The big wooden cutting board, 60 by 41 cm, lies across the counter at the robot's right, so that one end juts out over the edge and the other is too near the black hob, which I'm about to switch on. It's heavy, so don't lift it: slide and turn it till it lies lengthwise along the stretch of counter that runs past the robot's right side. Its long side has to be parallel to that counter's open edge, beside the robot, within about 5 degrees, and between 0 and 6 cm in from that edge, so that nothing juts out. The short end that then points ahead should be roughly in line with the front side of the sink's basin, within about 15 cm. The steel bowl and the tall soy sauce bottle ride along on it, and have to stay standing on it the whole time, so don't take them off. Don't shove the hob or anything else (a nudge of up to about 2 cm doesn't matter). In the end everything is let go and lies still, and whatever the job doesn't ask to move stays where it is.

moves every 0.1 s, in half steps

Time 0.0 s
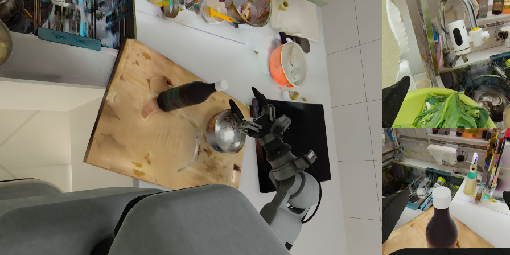C550 R657640307455527585588499547101e663659166 L464640320518527595598500481100e437651163

R517514507502500504495 L501506510503502492500
R535528515503500508495 L502512522507506485500
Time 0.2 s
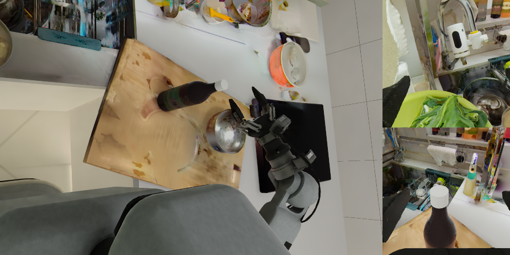C550 R657641307455526585588499547100e663660166 L465640320519525595598499481100e437651163

R548542523503500512488e516476503 L502526528504508480495e486474507
R550546526503500512490e521472506 L504528530504508476495e481472511
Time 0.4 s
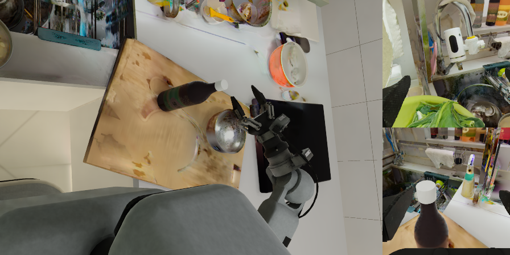C550 R663645310453522586588502548092e665658167 L465641324525519595597490477098e435648164

R552556526499502510493 L506532530502506476500
R548552528501500510490 L514532527502508474494
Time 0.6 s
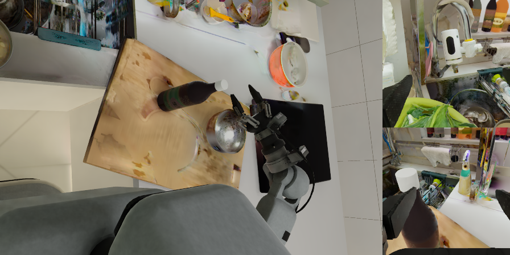C550 R668650313453520586588505548087e667657169 L467644327529515595595482474095e433646166

R546552531501498508491 L522530524502510472495
R542548529499498508493 L520528521500508476500
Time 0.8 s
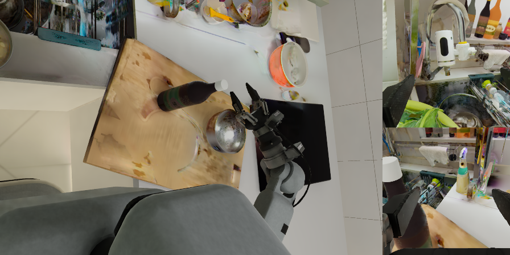C550 R672655316451519585587507549081e670657173 L469646329533511594592473471092e431646168

R538548531498498506489 L525526518498508476495
R537552537498498504491 L533526518498510472500
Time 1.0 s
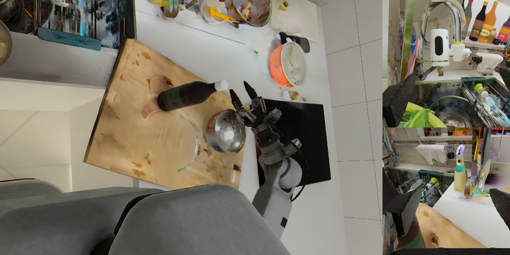C550 R675660319450518585587508549076e672658176 L472648331537508593588465468089e429645171

R532548532496498504494 L531524514498508476500
R530548532494498504490 L535526509496508476500
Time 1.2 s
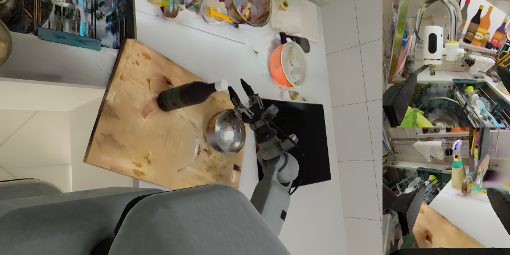C550 R678665323449519584586510550071e675657180 L475650332540505591584457466088e427644174

R531552538494498502491 L547526509496512472500
R522544532496498500493 L541524507494510478500
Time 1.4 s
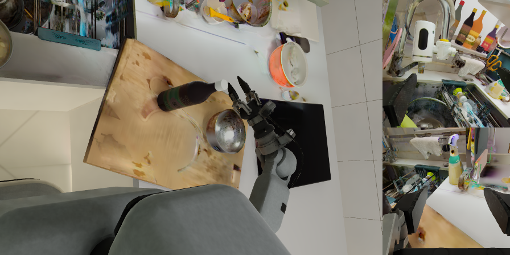C550 R681669326448520583585511551065e678657185 L480652333544502590578449463088e425642177

R520546533494496498489 L544526503492510479493
R521554539492496499491 L556524500492512473493
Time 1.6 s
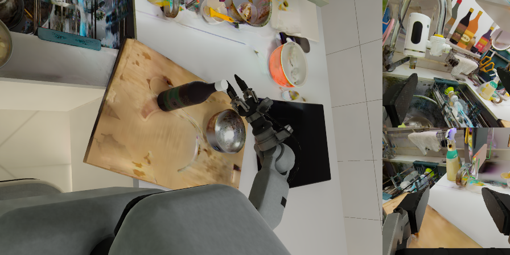C550 R682674330447522582585512552060e681656189 L484654333547500588572442462084e424641180

R518542533494496498493 L546524499492510479494
R516542529492496497489 L550526494491510481494
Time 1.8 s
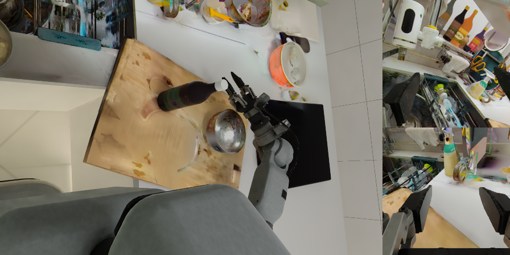C550 R684678333446525580584512553055e683655194 L489656333550499586565435461081e422639184

R515546537490496495491 L560524494490512475500
R510540531492496495494 L556522492490512479500
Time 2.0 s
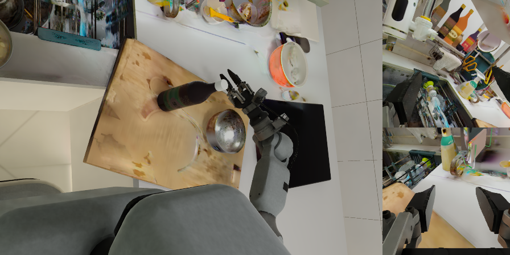C550 R685682337445528579583512554048e686653198 L495658332554497584558428461077e420637188

R510538527492496495490 L555526488491512483495
R510542529489494493491 L563524485488514479500
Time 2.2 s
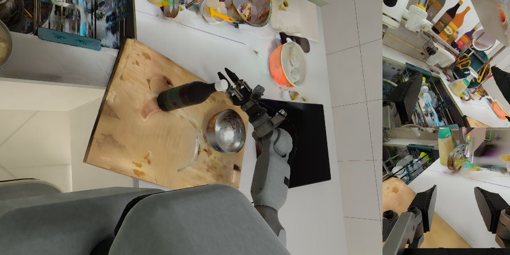C550 R686686339444532577583512555043e688651202 L500660331557496582551423461075e418634193

R508536529489494493493 L563526483489512481500
R508536527489496493489 L561524481489512483495
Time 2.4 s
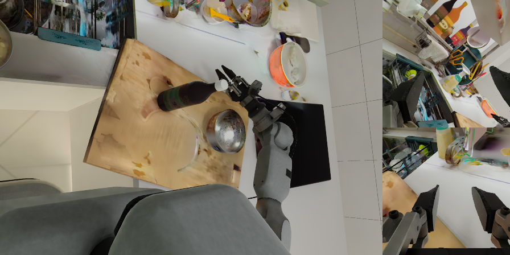C550 R686690342444536574582512556038e690648208 L506662330559494580544419462073e417630200

R506538528487494491491 L566528477487514481500
R504534528487494491493 L564530477487514483500
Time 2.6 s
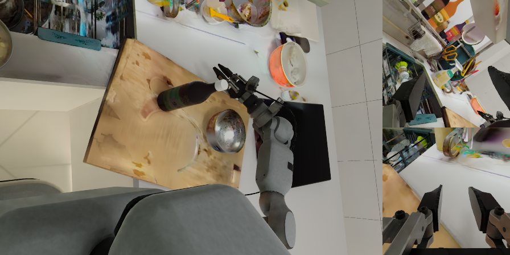C550 R687694345443541571581512558032e691645213 L512664328562493578536414463070e416625208

R504530528489494489490 L566532473485514485500
R506534524487494487491 L568532471485514485500
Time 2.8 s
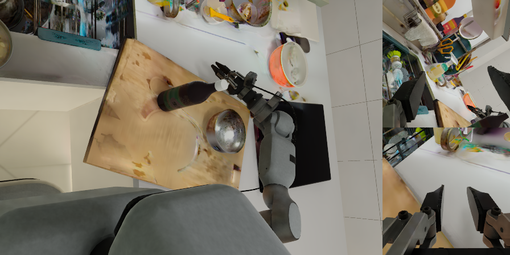C550 R687696347443545569580511559029e692642216 L517666327565493576531412466070e415622214

R504532524487494487493 L570530469487514485500
R504528522487494487489 L568530469487514487493
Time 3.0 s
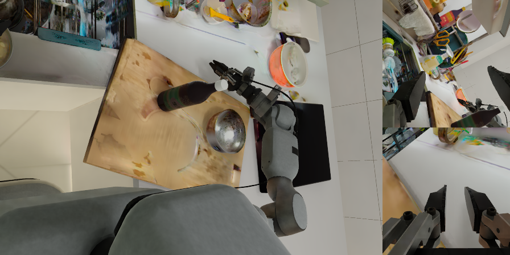C550 R687699350444551565579510560023e693638222 L524669324568493573525408468070e416620224

R503528520485494487491 L566528467487516487493
R503526520487494487494 L566526467487516487494
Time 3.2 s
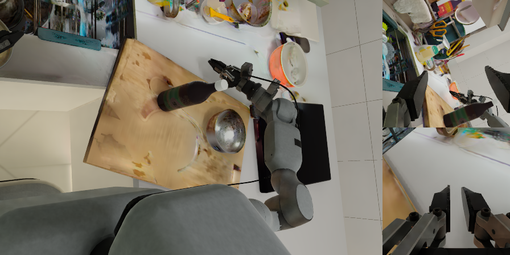C550 R687702353445557560578510562016e694633228 L532672320572493569517405472064e417620233

R505520510491496491500 L541518481491508493500
R506522506489498491493 L539520479492508495500
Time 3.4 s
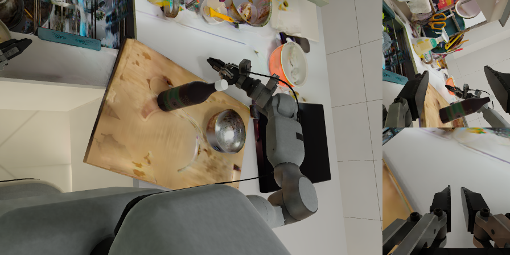C550 R687703354446560558577509563015e694630232 L535674318574493567515405474062e418620237

R505522508487496487493 L552522470489512491500
R501520514485492485495 L563526463487514489500
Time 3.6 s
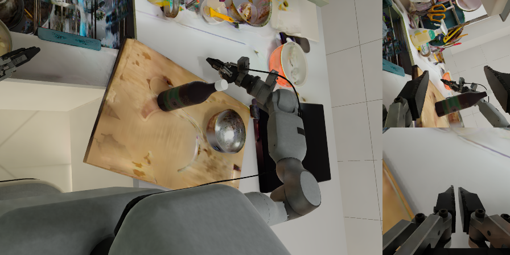C550 R687705354448565555577508563009e693628235 L540676315576493565511403477062e419622241

R503514508489496491500 L540518477492508495500e508526525
R506516502489496489492 L538520475492508497494e505528520
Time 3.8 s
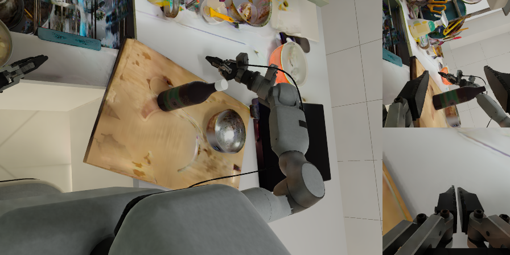C550 R687707356449570550576508565005e693624240 L545679312578494562508402481062e421625246

R506518502487496485493 L548524466491512493494
R501512510487494483500 L559530459489514493495
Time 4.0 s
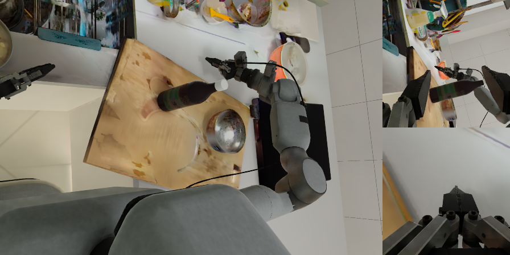C550 R687708356453575546575507566000e692622243 L551681308581494559505401484057e422627249

R500508506491496491500 L538522475492508497500
R506510500489496489500 L536520473492510497500
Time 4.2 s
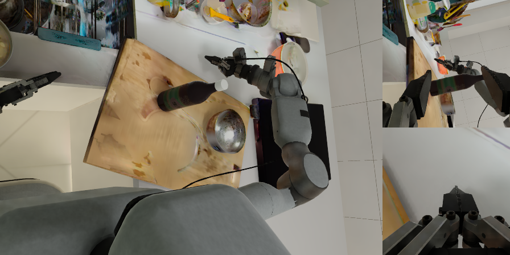C550 R687709357455578543574506567000e691620246 L554684306583495556503401487056e424629253

R510512495485494485500 L545526465490512497500
R504506502485492483500 L553534458490514497500
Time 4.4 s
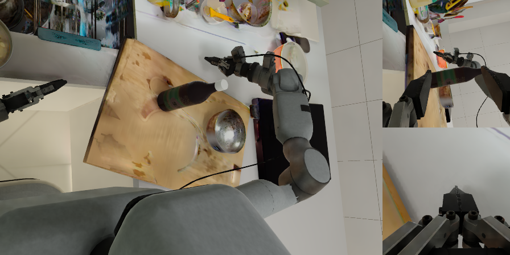C550 R688710357458583538573506568000e690618249 L559686302585496552501400490056e426631257

R504504500491496489500 L536522471494510498500
R506504494491496489500 L532524472494508500500
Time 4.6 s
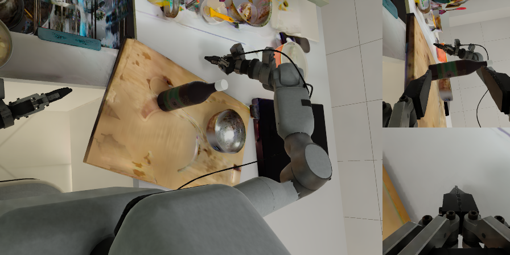C550 R688710357461585535572505569000e689616251 L562688299586496550501400492056e428633260

R507504491487494485500 L539532461492512501500
R504496496485492483500 L547538452490514501500
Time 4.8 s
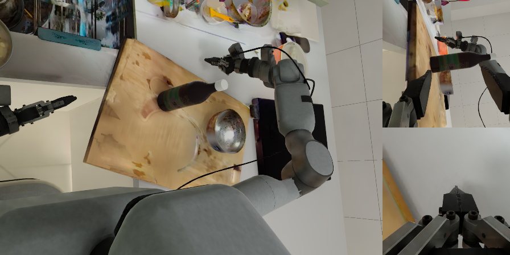C550 R689711355464588530571505570000e689615253 L566691296588498547500400494056e430635263

R504496498491496487500 L532526470494510500500
R509496491491496487500 L530526468494510502500
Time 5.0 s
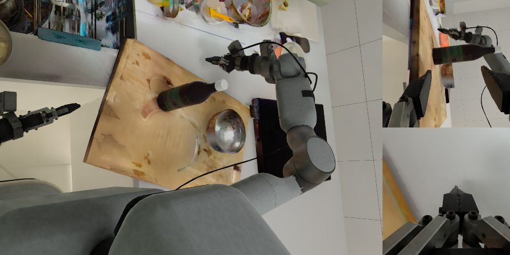C550 R690710355470592525570503572000e687612255 L570695291590500543501400498056e433638266

R511494485487494485500 L535534457494512504500
R509488487487494483500 L540540447492514505500e539520543
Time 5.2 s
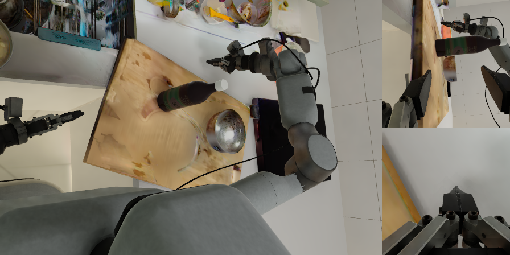C550 R691710353475595520568503573000e687610256 L574698287592502539502400500056e435640269

R508492493491496487500 L525532464494510502500e533510536
R507490485491496487500 L523532464496510506500
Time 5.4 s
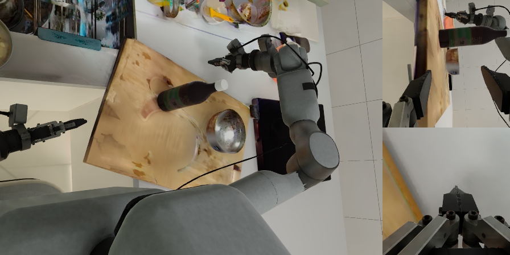C550 R692709352480597516567502574000e686609257 L577701283594504535504400501056e439641273

R514486477487494483500 L527542456497512508500
R512482477487492483500 L530542446495516508500
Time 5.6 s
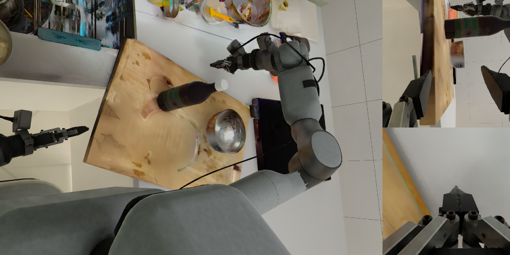C550 R694708350485598511566501575000e685607258 L580705278595507531506400502056e442642276

R509486485491496487500 L519534462496510506500
R509488483493498490500 L514528469498508506500
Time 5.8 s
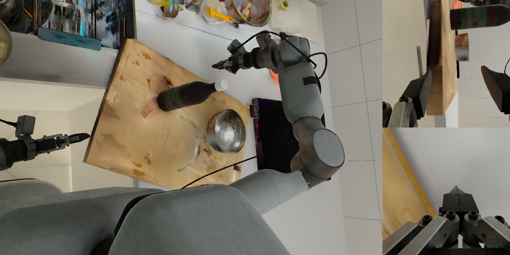C550 R695707349489599509565501576000e684605258 L581707275596508528508400503056e443643277

R511488481491496491500 L512530469499508508500
R509488485493496490500e488472507 L512526471499508508500
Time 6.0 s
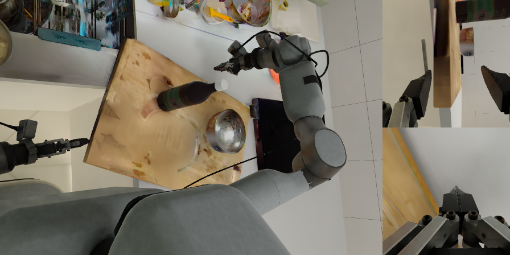C550 R696705346493600505564501577000e684603259 L583711272596512525512401503056e446644279

R507490487495498492500e488472507 L510520475498508506500
R507492487495498492500 L506516479498506504500
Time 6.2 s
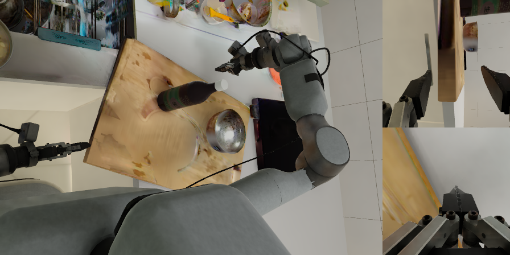C550 R697704345495600503563500577000e683600259 L584712270597514522513401503056e447645280

R507494489496498494500 L505514486e519500515
R506492494 L503514488500504502500e519498515
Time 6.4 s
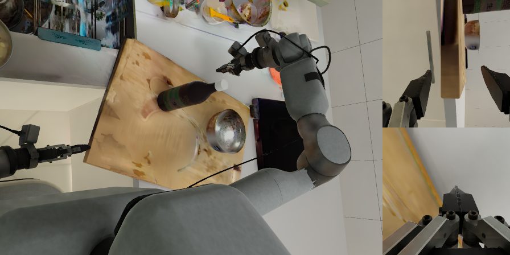C550 R697704344497600502563500578000e682599259 L584714268597514521514401504056e449645281

R506494494498498496500 L503512488
R504496494 L501510492500502504500
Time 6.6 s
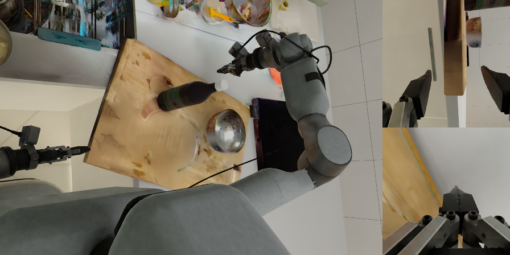C550 R698703344498600501562500578000e682599259 L584715267597515520515401503056e450645282

R502496494498500496500 L501508490
R504496494e488480507 L503506490498504502500
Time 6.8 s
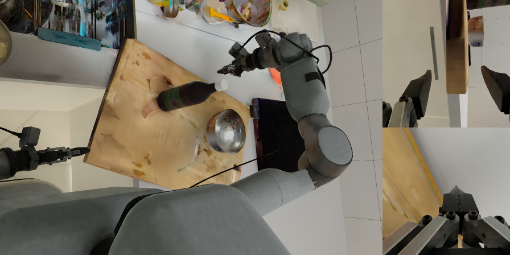C550 R698703343499600501563500578000e682598259 L585715266597516520516401503056e450645283

R504494494498498498500e487478509 L503506490
R508496495 L502506496
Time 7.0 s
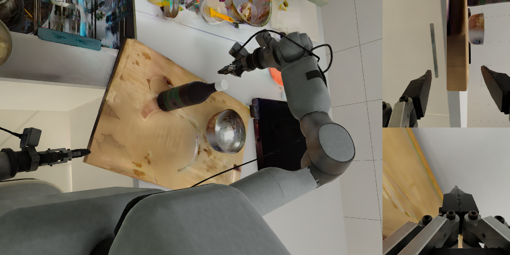C550 R698703343500600500562500579000e680596260 L585716266597516519516401504056e451645283

L500504498
hold
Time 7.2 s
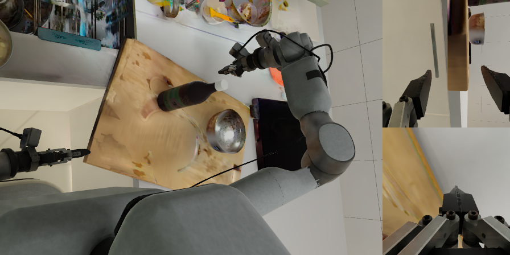C550 R699703343500600500562500579000e680596260 L585716266597517519516401504056e451645283

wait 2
R501528488500502500500 L523504492500504502500
R502556478 L547504488500508502500
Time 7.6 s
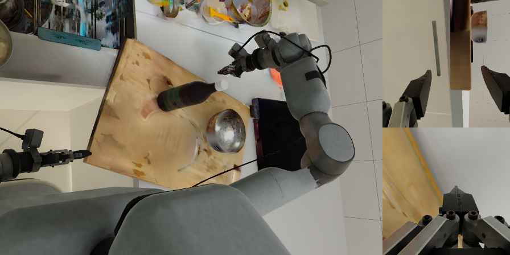C550 R699705342500600501562499578000e681597260 L588717265597518517518402503056e453646284

R500562470498504500500 L551498490502508498500
R496558476 L548498500502504498494
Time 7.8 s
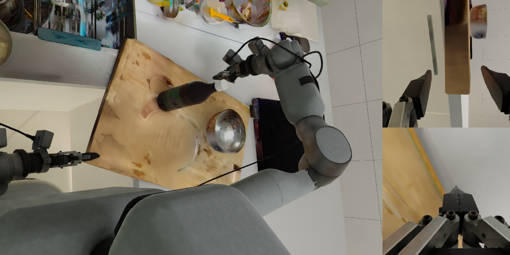C550 R699712339501600500563499577000e682599259 L593717264597517514517402502056e457648287

R495558486 L547504507500500500494
R495538490 L531498506500500500460
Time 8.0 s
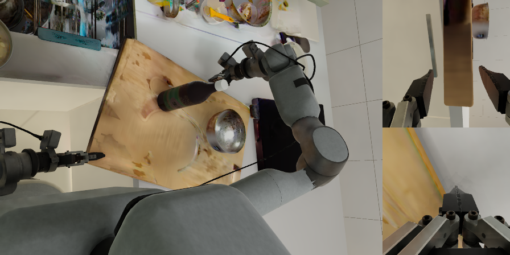C550 R699717338501600500563500577000e683601259 L597717264597517514517402502047e460650288

R496514496 L510498503500500498460
R496498504 L502498502500500500460
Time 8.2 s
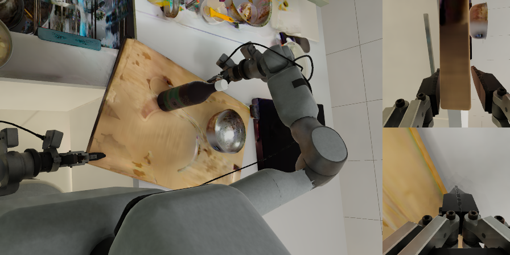C550 R699718337501600500563500577000e683601259 L598717264598517514517401502034e461650288

L500502502500500500466
L500502502500500500466
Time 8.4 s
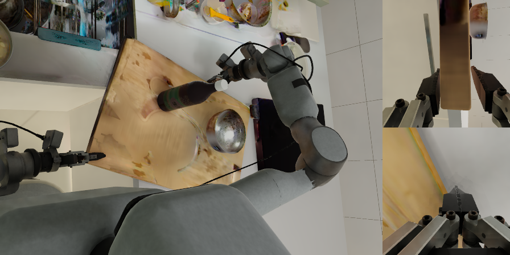C550 R699718337501600500563500577000e683601259 L598717264598517514516401502034e461650288

L500502502500500500466
R498500496 L496502504
R495500490 L494502506500498500490
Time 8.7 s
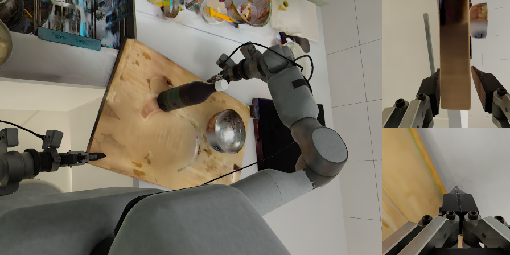C550 R698717337501600500563500577000e683601258 L598717264598517514516401503034e460650288

R495502486 L487502509500496502490
R495502486 L481502513500494502490
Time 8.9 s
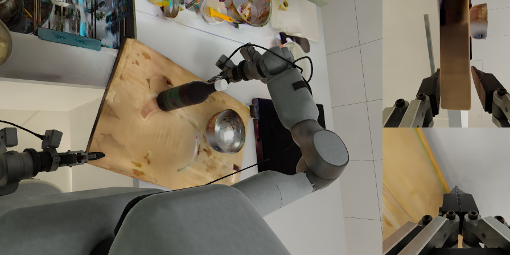C550 R698717336501600500563499577000e684601256 L597717265597517515517401503034e460650288

R497500484500502500500 L475502516500492500490
R496502478e499488490 L473502516500492500490
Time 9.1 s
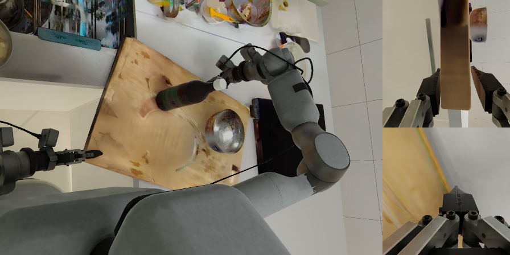C550 R697717336501600501564498577000e684601255 L595717266597517517516401503034e458649287

R498506474498504500500e499486490 L475502516
R500506470 L477502516
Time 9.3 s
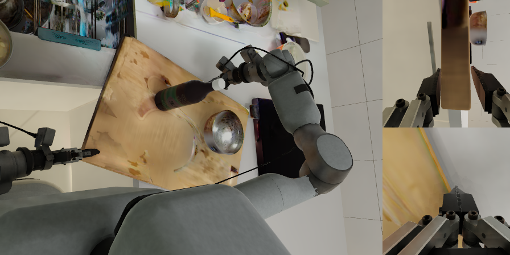C550 R697716335501600502564498576000e684599254 L593717267597517518516401503034e456649286

R500508468 L477502518
R501510466496504502500 L479502518
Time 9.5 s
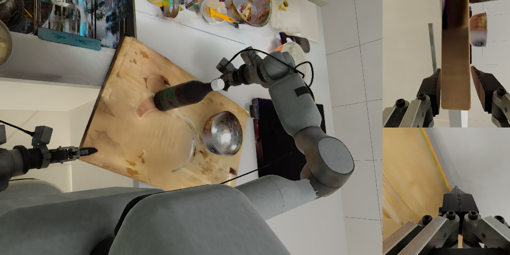C550 R697716333501600502565498576000e685599252 L591717267597517517516401503034e455647285

R503510464496506502500 L481502517
R505512462494506500500e499488488 L483502517
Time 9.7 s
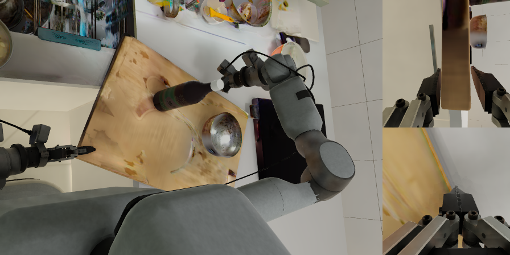C550 R698716332501600503566497575000e686599250 L590717268597517517516401504034e454646285

R507512461494504500500e497484492 L485502519
R511512457494504500500 L487502519
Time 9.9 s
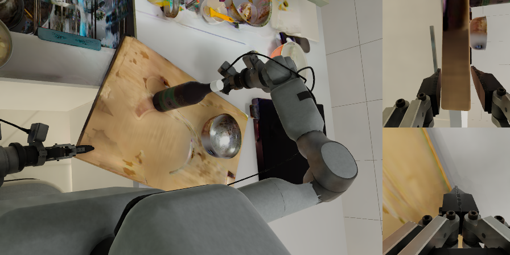C550 R699716330501600503567497574000e685598249 L589717269597517517516401504034e453646285

R513514455494506500500 L489502519
R511516453494506502500 L491502519
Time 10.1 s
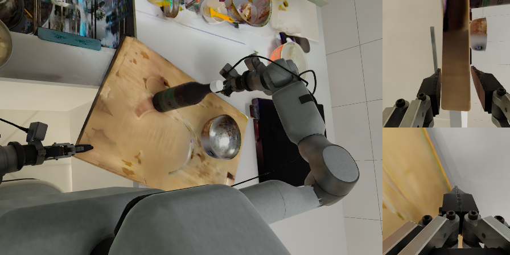C550 R700715329501600504568496573000e686597247 L588717269597517517516401504034e453645284

R512518451492506503500e497488492 L494502521
R514518449492508503500e496484496 L496502520
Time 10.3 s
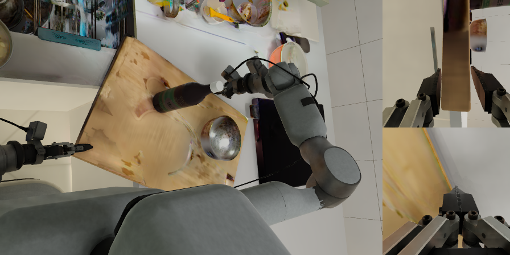C550 R701715327501600505570496572000e686596246 L588717270597517517516401504034e453645284

R520518442490508501500 L498502522
R520520442490508501500 L498502522
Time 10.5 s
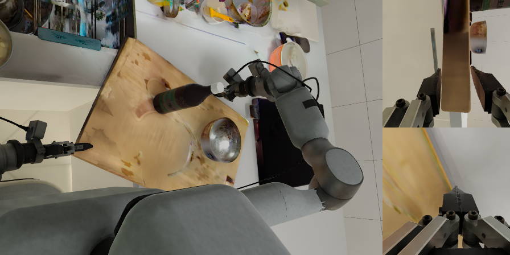C550 R704715325501600504571496570000e685595245 L588717270597517517516401504034e452644284

R516520443490508501500 L500502522
R516520443490508503500 L502502522
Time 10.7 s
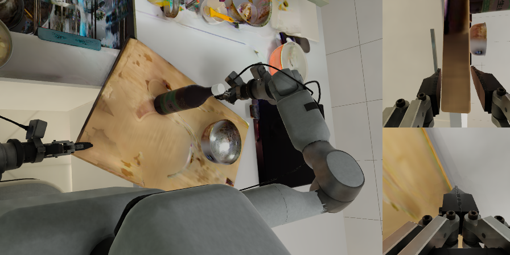C550 R706715323501600504573496569000e685594244 L588717271597517517516401504034e453644284

R516520441490508503500 L502502522
R515520439490508503500e494482496 L504502524
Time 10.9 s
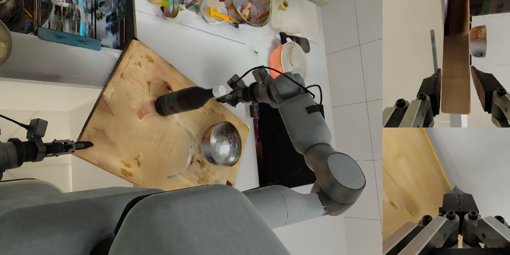C550 R708715320501600504574496567000e685593243 L588717271597517517516401504034e453644285

R514520441492508503500e492480499 L504502524
R515520439490508501500 L502502524
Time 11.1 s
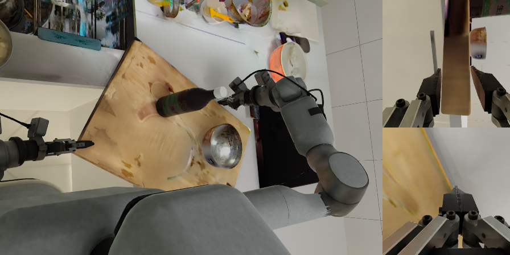C550 R710715318501600505576496565000e684591242 L589717272597517517516401504034e453644285

R513520439490508501500 L500502524
R510520441490506503500 L500502524
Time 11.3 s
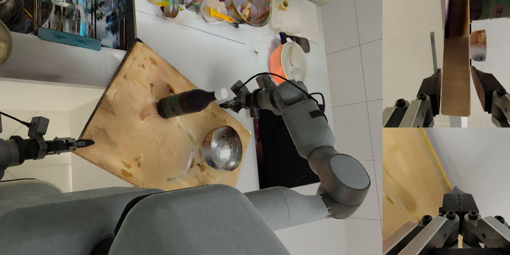C550 R711715316502600504577496564000e684590241 L589717273597517517516401504034e453644285

R502520450490504503500 L500502522
R499520454490504503500 L499502520
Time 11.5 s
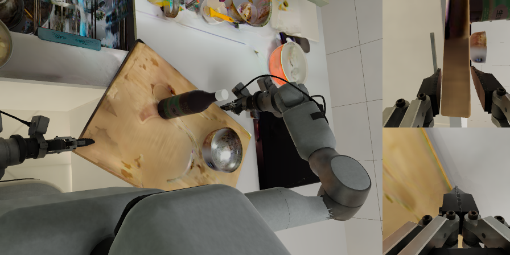C550 R713715314502600504578496563000e684590241 L589717273597517517516401504034e453644285

R497520454490504503500 L498502522
R495520462490502503500 L497502520502498502527
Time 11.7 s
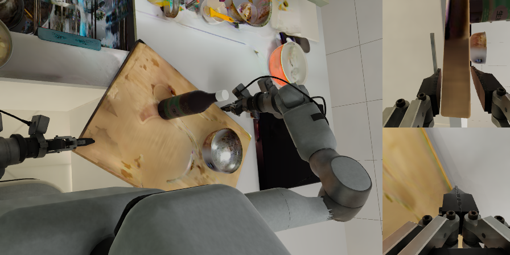C550 R713715313502600504578496562000e684589240 L589717273597517517516401504034e453644285

R494520472490500505500 L497502518502498502527
R492520479492500505500e497502516 L499502514502498500524
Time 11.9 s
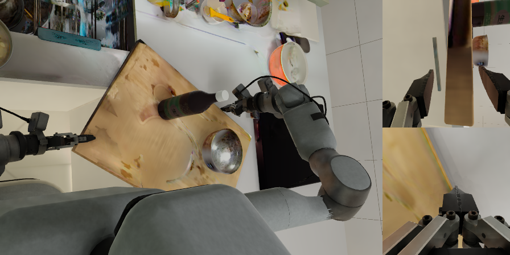C550 R713715313502600503578497562000e684589241 L589717276597518518517402503055e453643285

R493520484494500502500e497500516 L500498502500498498509
R493516486492498503500
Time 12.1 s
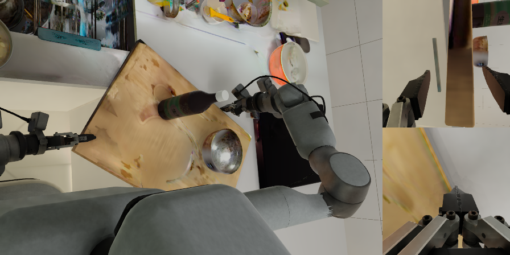C550 R713716313502600502578497563000e683589242 L589717276597517518517402503059e453644285

R493514488494498502500
R493512492
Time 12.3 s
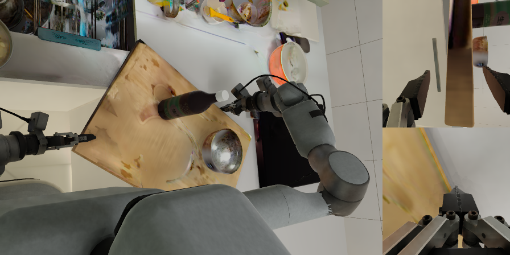C550 R713716313501600502577498563000e684590243 L589717276597517519517401503060e453644285

R493510490
R493510490
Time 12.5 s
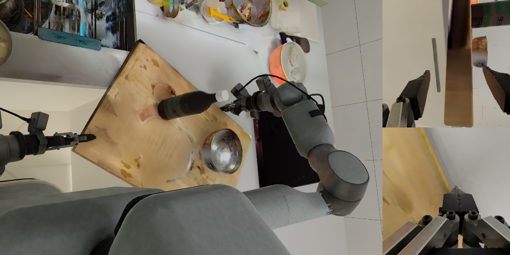C550 R713716313501600502577498563000e684590243 L589717276597517519517401503060e453644285

R493508490
R493508490
R493508490
R493508490
R495508490
R495508490
R495508490
R495506490
R495506490
R495506490
R495506490
R508506497 L484500475506506506500
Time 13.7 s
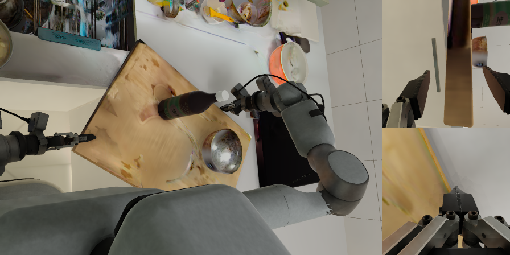C550 R713717314501600501577498563000e684591244 L588717275597517518517401502060e453643285

R520506504 L468500448511514511500
R527506510 L466502446507514514500
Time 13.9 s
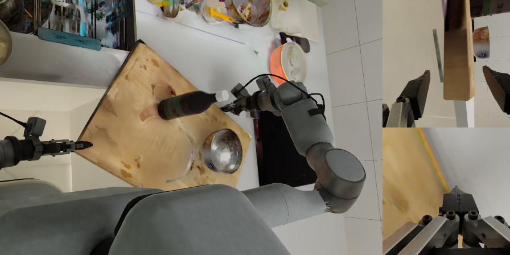C550 R714718313500600500577500563000e684592244 L586717271597519515520402498060e452640285

R536500501500506498500 L482502443511516517500
R546494493502508498500 L497502432518524521500
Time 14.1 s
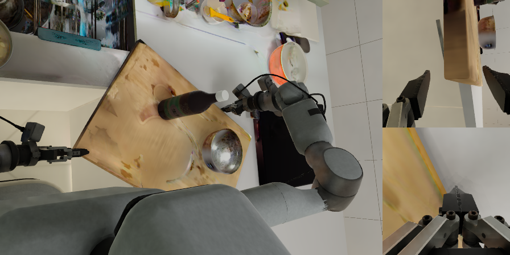C550 R718718313500600499579501562000e685594245 L584717264596526509527404491060e454635287

R551496484502510498500 L514498425520528523460
R551496482502510498500 L525498430520528523460e555464534
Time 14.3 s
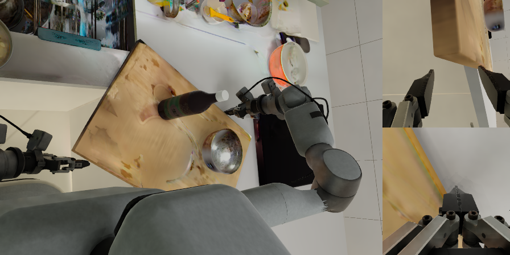C550 R722718311500600499581501559000e685594245 L586718257594534502534408482041e459630291

R551494482502508498500 L525490454520528521460e542450523
R551494484502508498500 L519484487520526521469
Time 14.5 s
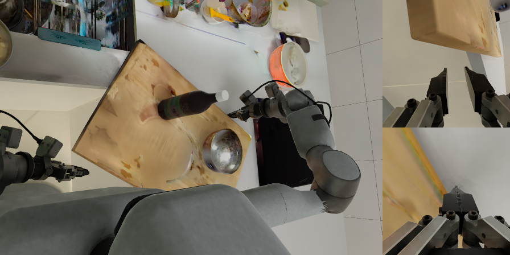C550 R726718308500600499582501557000e686595244 L588717253591541496539412473013e464625293

R551494484502510498500 L516488505524526522480
R551494484502510498500 L514492505524526522493e537428509
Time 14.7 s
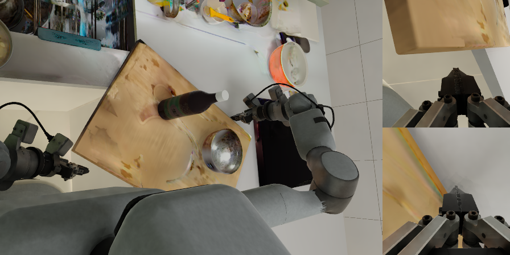C550 R730718306500600499584501554000e686596244 L589717253586550491543418462000e469617295

R543494487502506498500 L515494507522526522500e526440502
R535494491504504496500 L515494513522524522500
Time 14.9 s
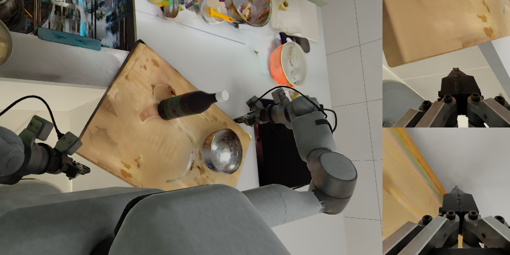C550 R734718304500600499585500553000e687597243 L590717254581558487546425453000e472611295

R518494493502504498500 L517494515524524522500
R503494490 L515496513524524524500e534454499
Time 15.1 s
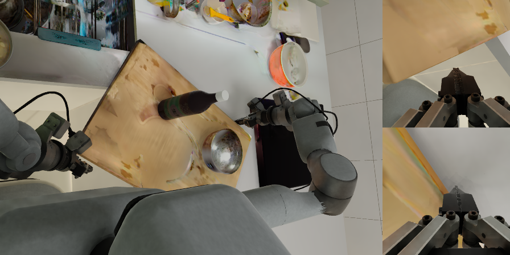C550 R735718303501600500586500552000e687597243 L591717254574566485548433443000e477605295

R503494492 L512498521520520523500e514474497
R507494489500502500500 L512492527517516517500
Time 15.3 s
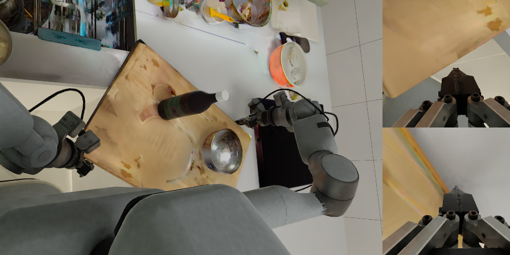C550 R735718303501600500586499552000e687596242 L592717255569571484549439438000e478603295

R509498485 L505496534517510519500
R512498479498504500500 L501498534520508523500e514488499
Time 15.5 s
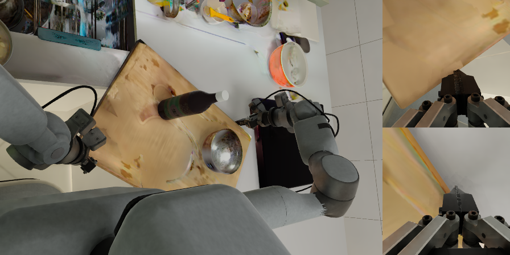C550 R735717303500600501586500551000e687596242 L592717258563576486550446433000e481598295

R518500471498506498500 L499498538518498523500e500510504
R519500464498506498500 L506494552515488519500
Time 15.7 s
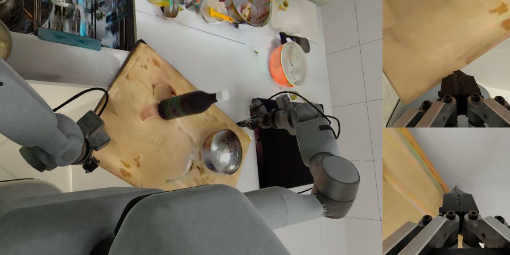C550 R737717301500600501587499549000e687595241 L590718260554584490556456430000e482599295

R519502456498506498500 L507494566513480513500
R519504452496508500500 L508494578513474509500e484534507
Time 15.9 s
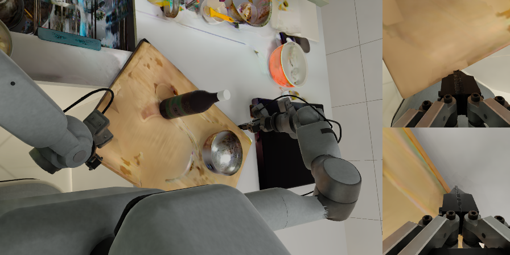C550 R739717298501600502588499547000e686594240 L590718264550587497563461432000e483600296

R518504450496508500500 L508494586510468505500e469558510
R517504457498508500500 L514494579504468500500
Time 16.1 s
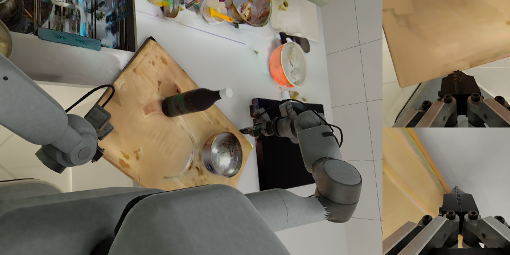C550 R740717294501600501590499545000e686594239 L590718270548588503570464439000e481605297

R517502457498508500500 L516494577504468500500
R515502455496506500500 L514494581506468502500e489554509
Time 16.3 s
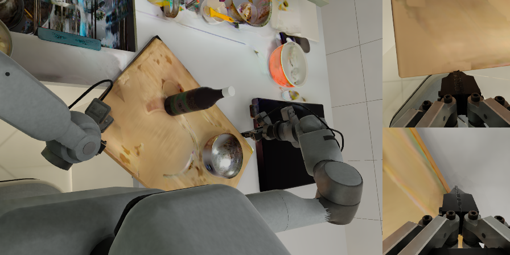C550 R742717291501600501591499542000e686593238 L590718276546589508577465446000e480608297

R513502455496506500500 L516492581508476501500e479566508
R513502457498508500500 L520492577504482498500
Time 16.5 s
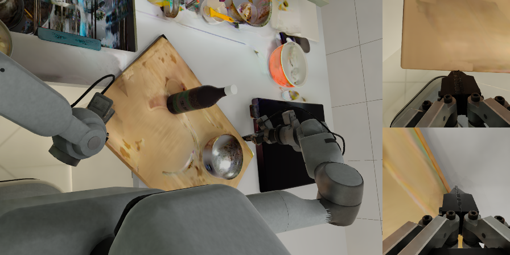C550 R744717287501600501592499540000e686592237 L591718281544589512581467451000e478614298

R511504455498508500500 L522492575504490496500
R507504453496506502500 L520492579504494498500e480540497
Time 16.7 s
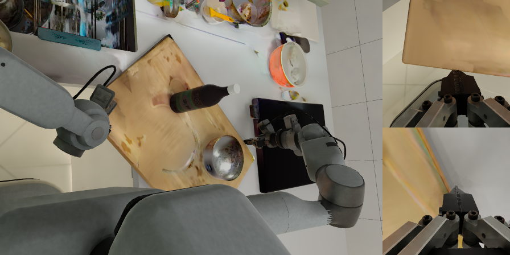C550 R745717284501600501593498538000e686592236 L592718287544589512581467452000e477617298

R505504454496506502500 L520492579e480550499
R505504454498508502500 L522492579504496496500
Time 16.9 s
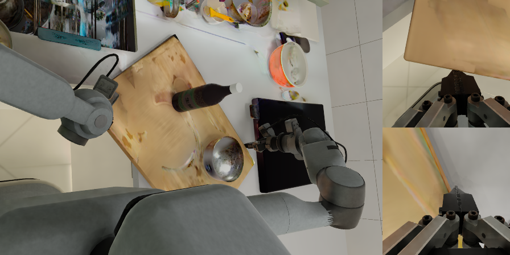C550 R746717281501600501593499536000e686591236 L593718291543589512581467452000e476621298

R503504454498508500500 L524490578504496496500
R501504456498506500500 L524492576504496498500e500528502
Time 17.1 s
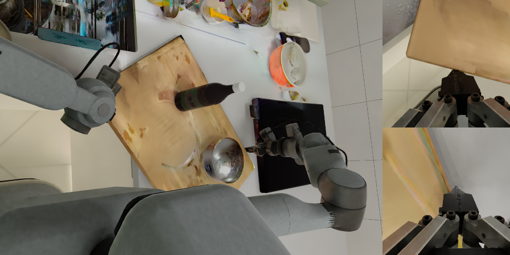C550 R747717277501600501594499533000e685590235 L595718296544589512581466452000e476622298

R501502456498506502500 L526492574504496498500e504536504
R499502454498508502500 L527492572504496498500
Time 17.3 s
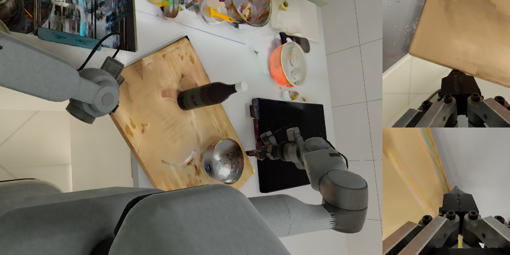C550 R748717273501600501595499531000e685589234 L597718303544589513581467452000e476626298

R499504454498508502500 L529492570
R497504454498506502500 L531490570
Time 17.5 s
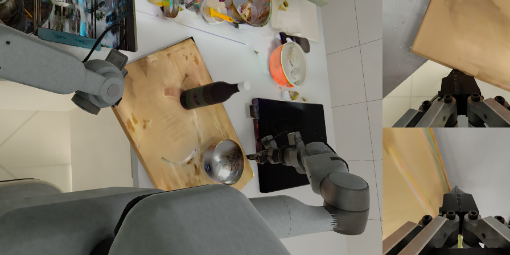C550 R748717270501600501596499529000e684588233 L599718307544589513582467452000e478626299

R495504454498506502500 L531490568e518522505
R490504453496506502500 L531490566e518526505
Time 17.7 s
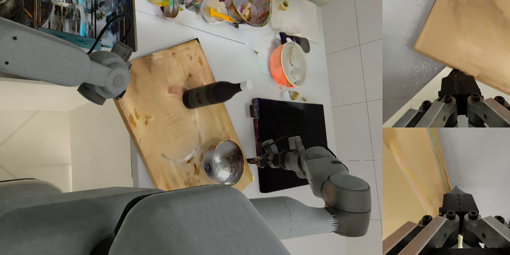C550 R748717265501600501596499526000e684587232 L602718314543589513582467452000e480628299

R490504453496508502500 L535492564
R489506455498508502500 L537492561
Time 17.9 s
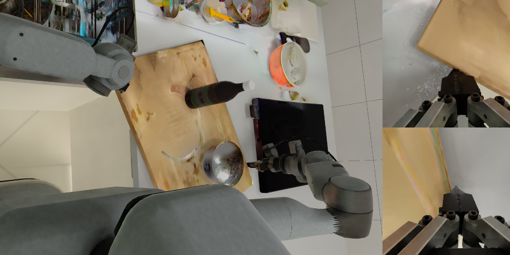C550 R748717261501600500597499524000e683586231 L604718319543589514582467453000e483630300

R487506455498506502500 L539492559
R485504455498506502500 L539492559
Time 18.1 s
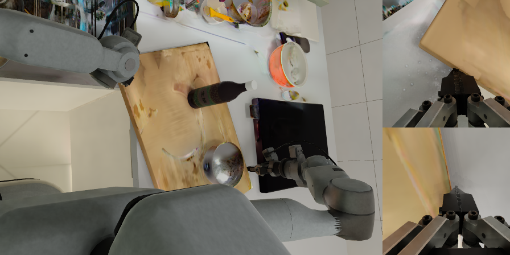C550 R748717257502600500598498521000e683584230 L607718324543589514582468453000e486630301

R485504457498508502500 L538492555
R483506457498508502500 L540490553
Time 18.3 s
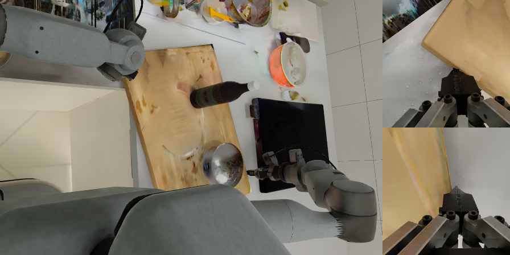C550 R748717254502600500598498519000e682583229 L610718329543589514582468453000e490630301

R483506461500506502500 L540492547503498490500
R481504463 L539490543505498486500
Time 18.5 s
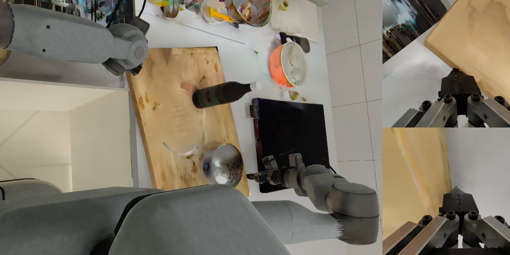C550 R747717250502600500599498517000e681582229 L614718333546587515581465453000e492631302

R482504469498504504500e494490502 L533494536505498486500
R482504471498506504500e494492504 L532494532505500486500
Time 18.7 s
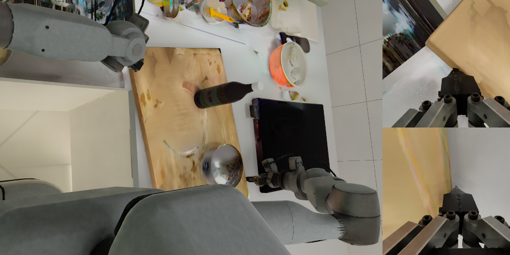C550 R746717248502600500599498515000e681581229 L616718336550585517579463452000e492633302

R482504471 L532494528505500486500e510498501
R482504471498504502500 L530494524503500488500e512494501
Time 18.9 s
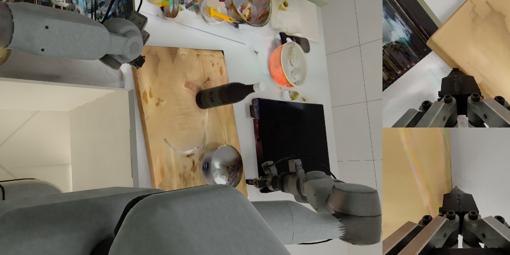C550 R746717246501600500599499514000e681581229 L619718338554583518578460452000e492633302

R482504475 L528496522505500490500
R482504477500504502500 L528496524505500488500
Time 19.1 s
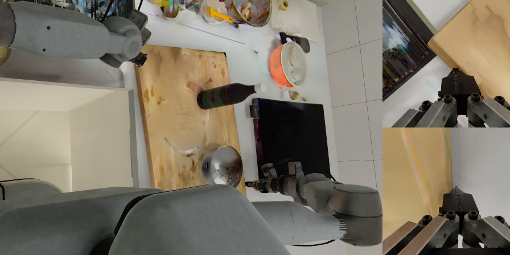C550 R745717244502600500599498513000e680580228 L621717341556580519577458451000e493633302

R482504477 L530498522505500488500
R482504479500504502500 L530498520505500488500
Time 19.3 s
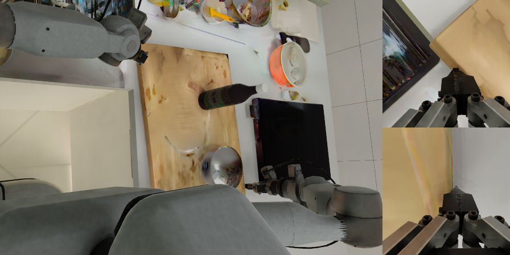C550 R744717242502600500599498512000e680579228 L623717343560578520575456451000e493635301

R485504487 L521498510503500492500
R485504489 L519498507501500492500e510494501
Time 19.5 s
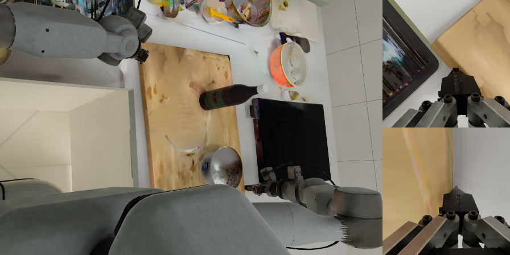C550 R744717240502600500599498511000e679578227 L625717345562575522573453450000e494636301

R483504489500502504500 L521498508501502492500e510494501
R483504489 L519498507502502494500
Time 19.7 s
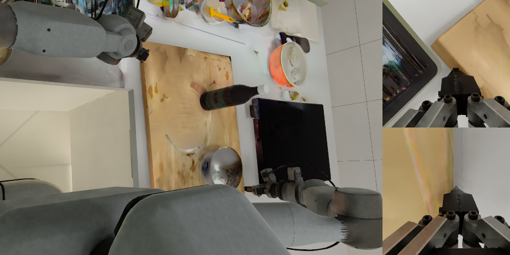C550 R743717239502600500599498510000e679578227 L626717346564574522572452450000e494635302

R485504491500502504500 L516496505502500494500
R485504493 L514498501
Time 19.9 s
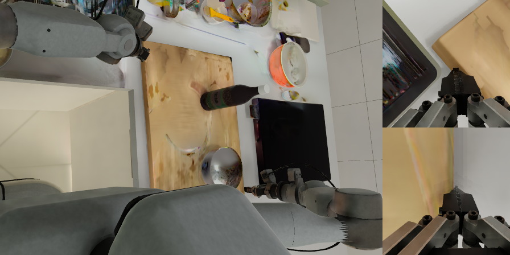C550 R743717238502600500600498509000e679578227 L627717347565572522572451450000e495636302

R485504493 L514498501502502496500
R485504493 L516496501504502496500
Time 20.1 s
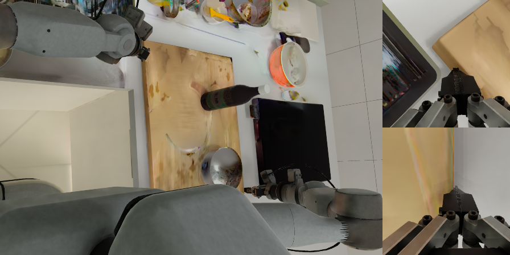C550 R743717238502600500600498509000e679578227 L627717347566572522571451450000e495636301

R485504493498502502500 L516498503502502494500
R485504493 L518496501
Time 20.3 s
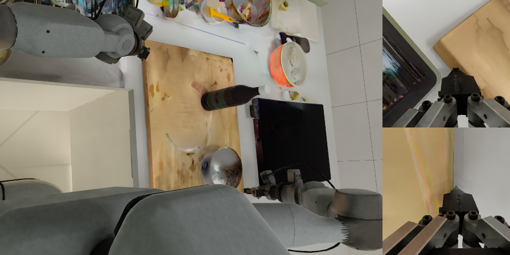C550 R742717237502600500600498509000e679578227 L628717348567571523570450449000e495638301

R486504495 L514496499
R488504497 L512494495
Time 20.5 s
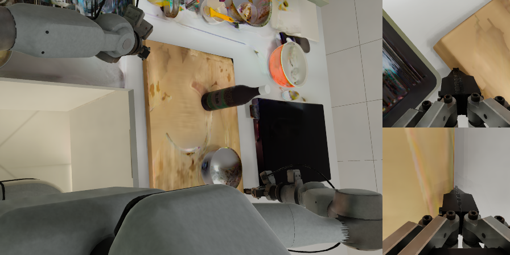C550 R742717237502600499600498508000e678577227 L629717349567570523570450449000e495639301

R488504499 L510496493
R488504499 L510496493
R488504499 L510496493
R488504499 L510496493
R488504499 L510496493
R488506499 L510496493
R488506499 L510496493
R488504499 L510496493
R488504499 L510496493
R488504499 L510496493
R488504499 L510496493
R502496500 L495488486
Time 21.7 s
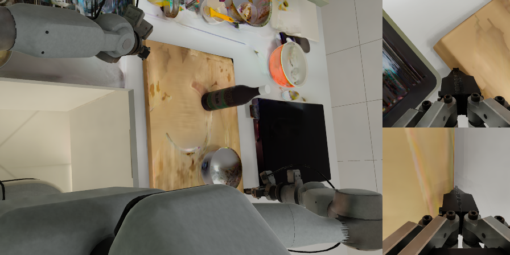C550 R742717237501600499600499508000e679578227 L629717348568570523570449449000e494639301

R516488501 L479480482
R528458502 L452462472
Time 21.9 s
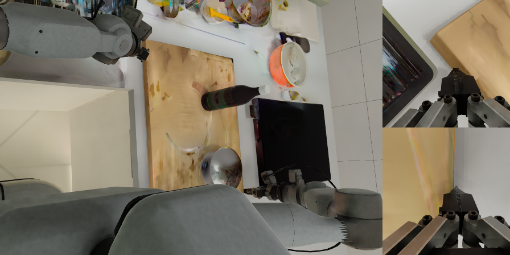C550 R742716237499600499600501508000e679578227 L627716346568570522569449449000e492639301

R540430503 L437448465
R540404505502500494540 L434432449502500500540e419442486
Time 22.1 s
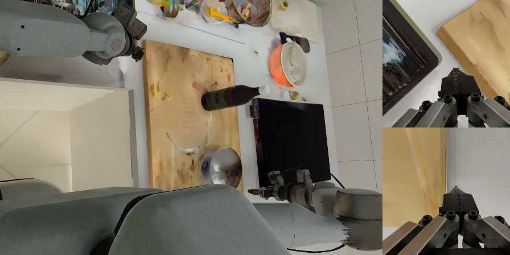C550 R744710237498600499600502508000e678577227 L620711344568570523570449450000e484636300

R533396506502500496540 L435426439502502500540e418438482
R524400504502500496537 L442424442502504500538
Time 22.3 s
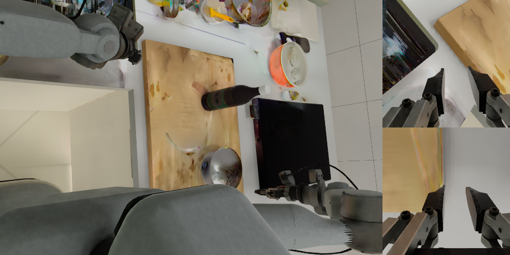C550 R747698237499600499600502508032e675573226 L612702337568570523569449450032e474628298

R524406504502500496518 L452424449502502500519
R516442505500500496507 L476452472502502500506
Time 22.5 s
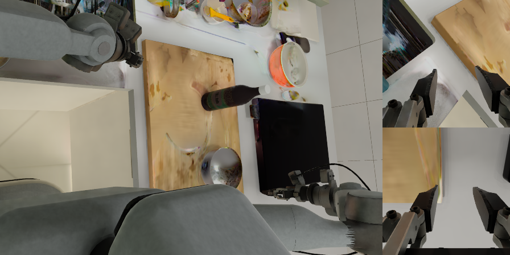C550 R748690237499600499600501508043e673570226 L608695333568569523569449449044e469625296

R514476505 L495482488
R504496504
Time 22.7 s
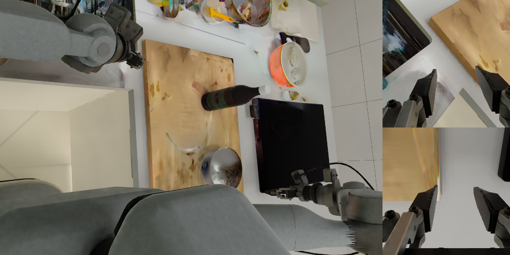C550 R748689237500600499600500508044e672569226 L608694332569569523569449449044e468624295

R506496502
R506496502
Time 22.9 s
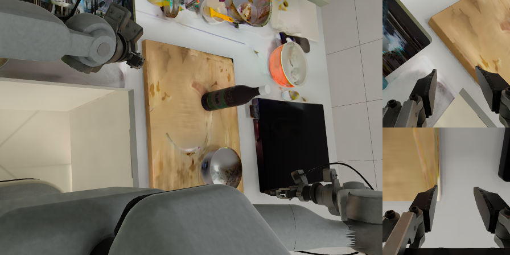C550 R749689237500600499600500508044e672569226 L608694332569569523569449449044e468624295

R506496502
R504496502
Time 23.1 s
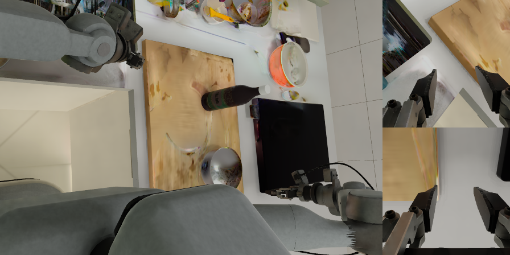C550 R749689237500600499600500508044e672569226 L608694332568569523569449449044e468624295

hold
hold
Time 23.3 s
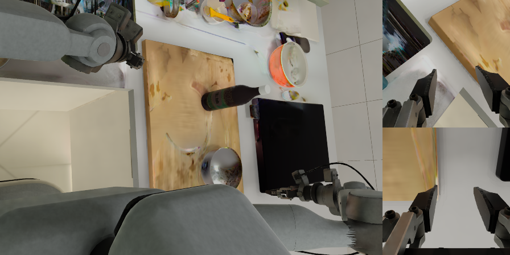C550 R749689237500600499600500508044e672569226 L608694332568569523569449449044e468624295

hold
hold
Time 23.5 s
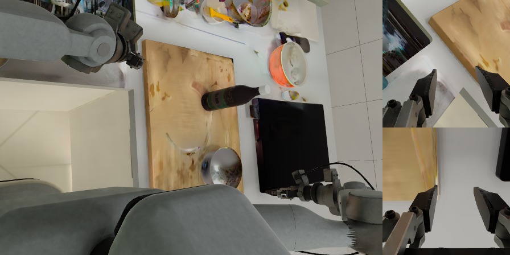C550 R749689237500600499600500508044e672569226 L608694332568569523569449449044e468624295

hold
hold
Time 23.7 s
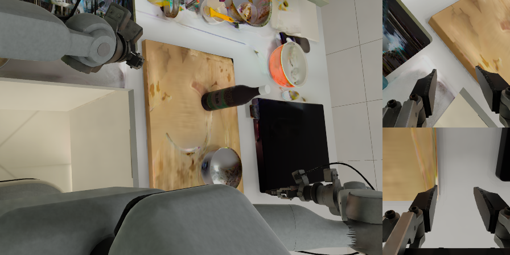C550 R749689237500600499600500508044e672569226 L608694332568569523569449449044e468624295

hold
hold
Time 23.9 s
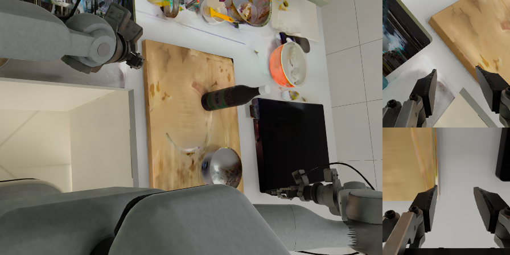C550 R749689237500600499600500508044e672569226 L608694332568569523569449449044e468624295

hold
hold
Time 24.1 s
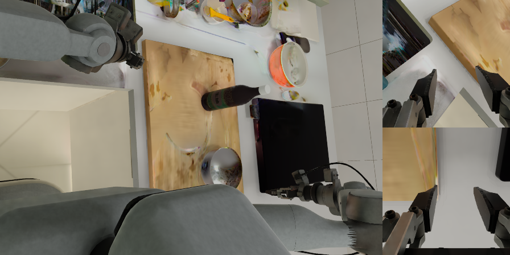C550 R749689237500600499600500508044e672569226 L608694332568569523569449449044e468624295

hold
hold
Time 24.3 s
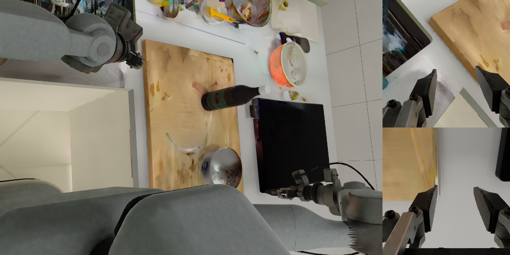C550 R749689237500600499600500508044e672569226 L608694332568569523569449449044e468624295

done
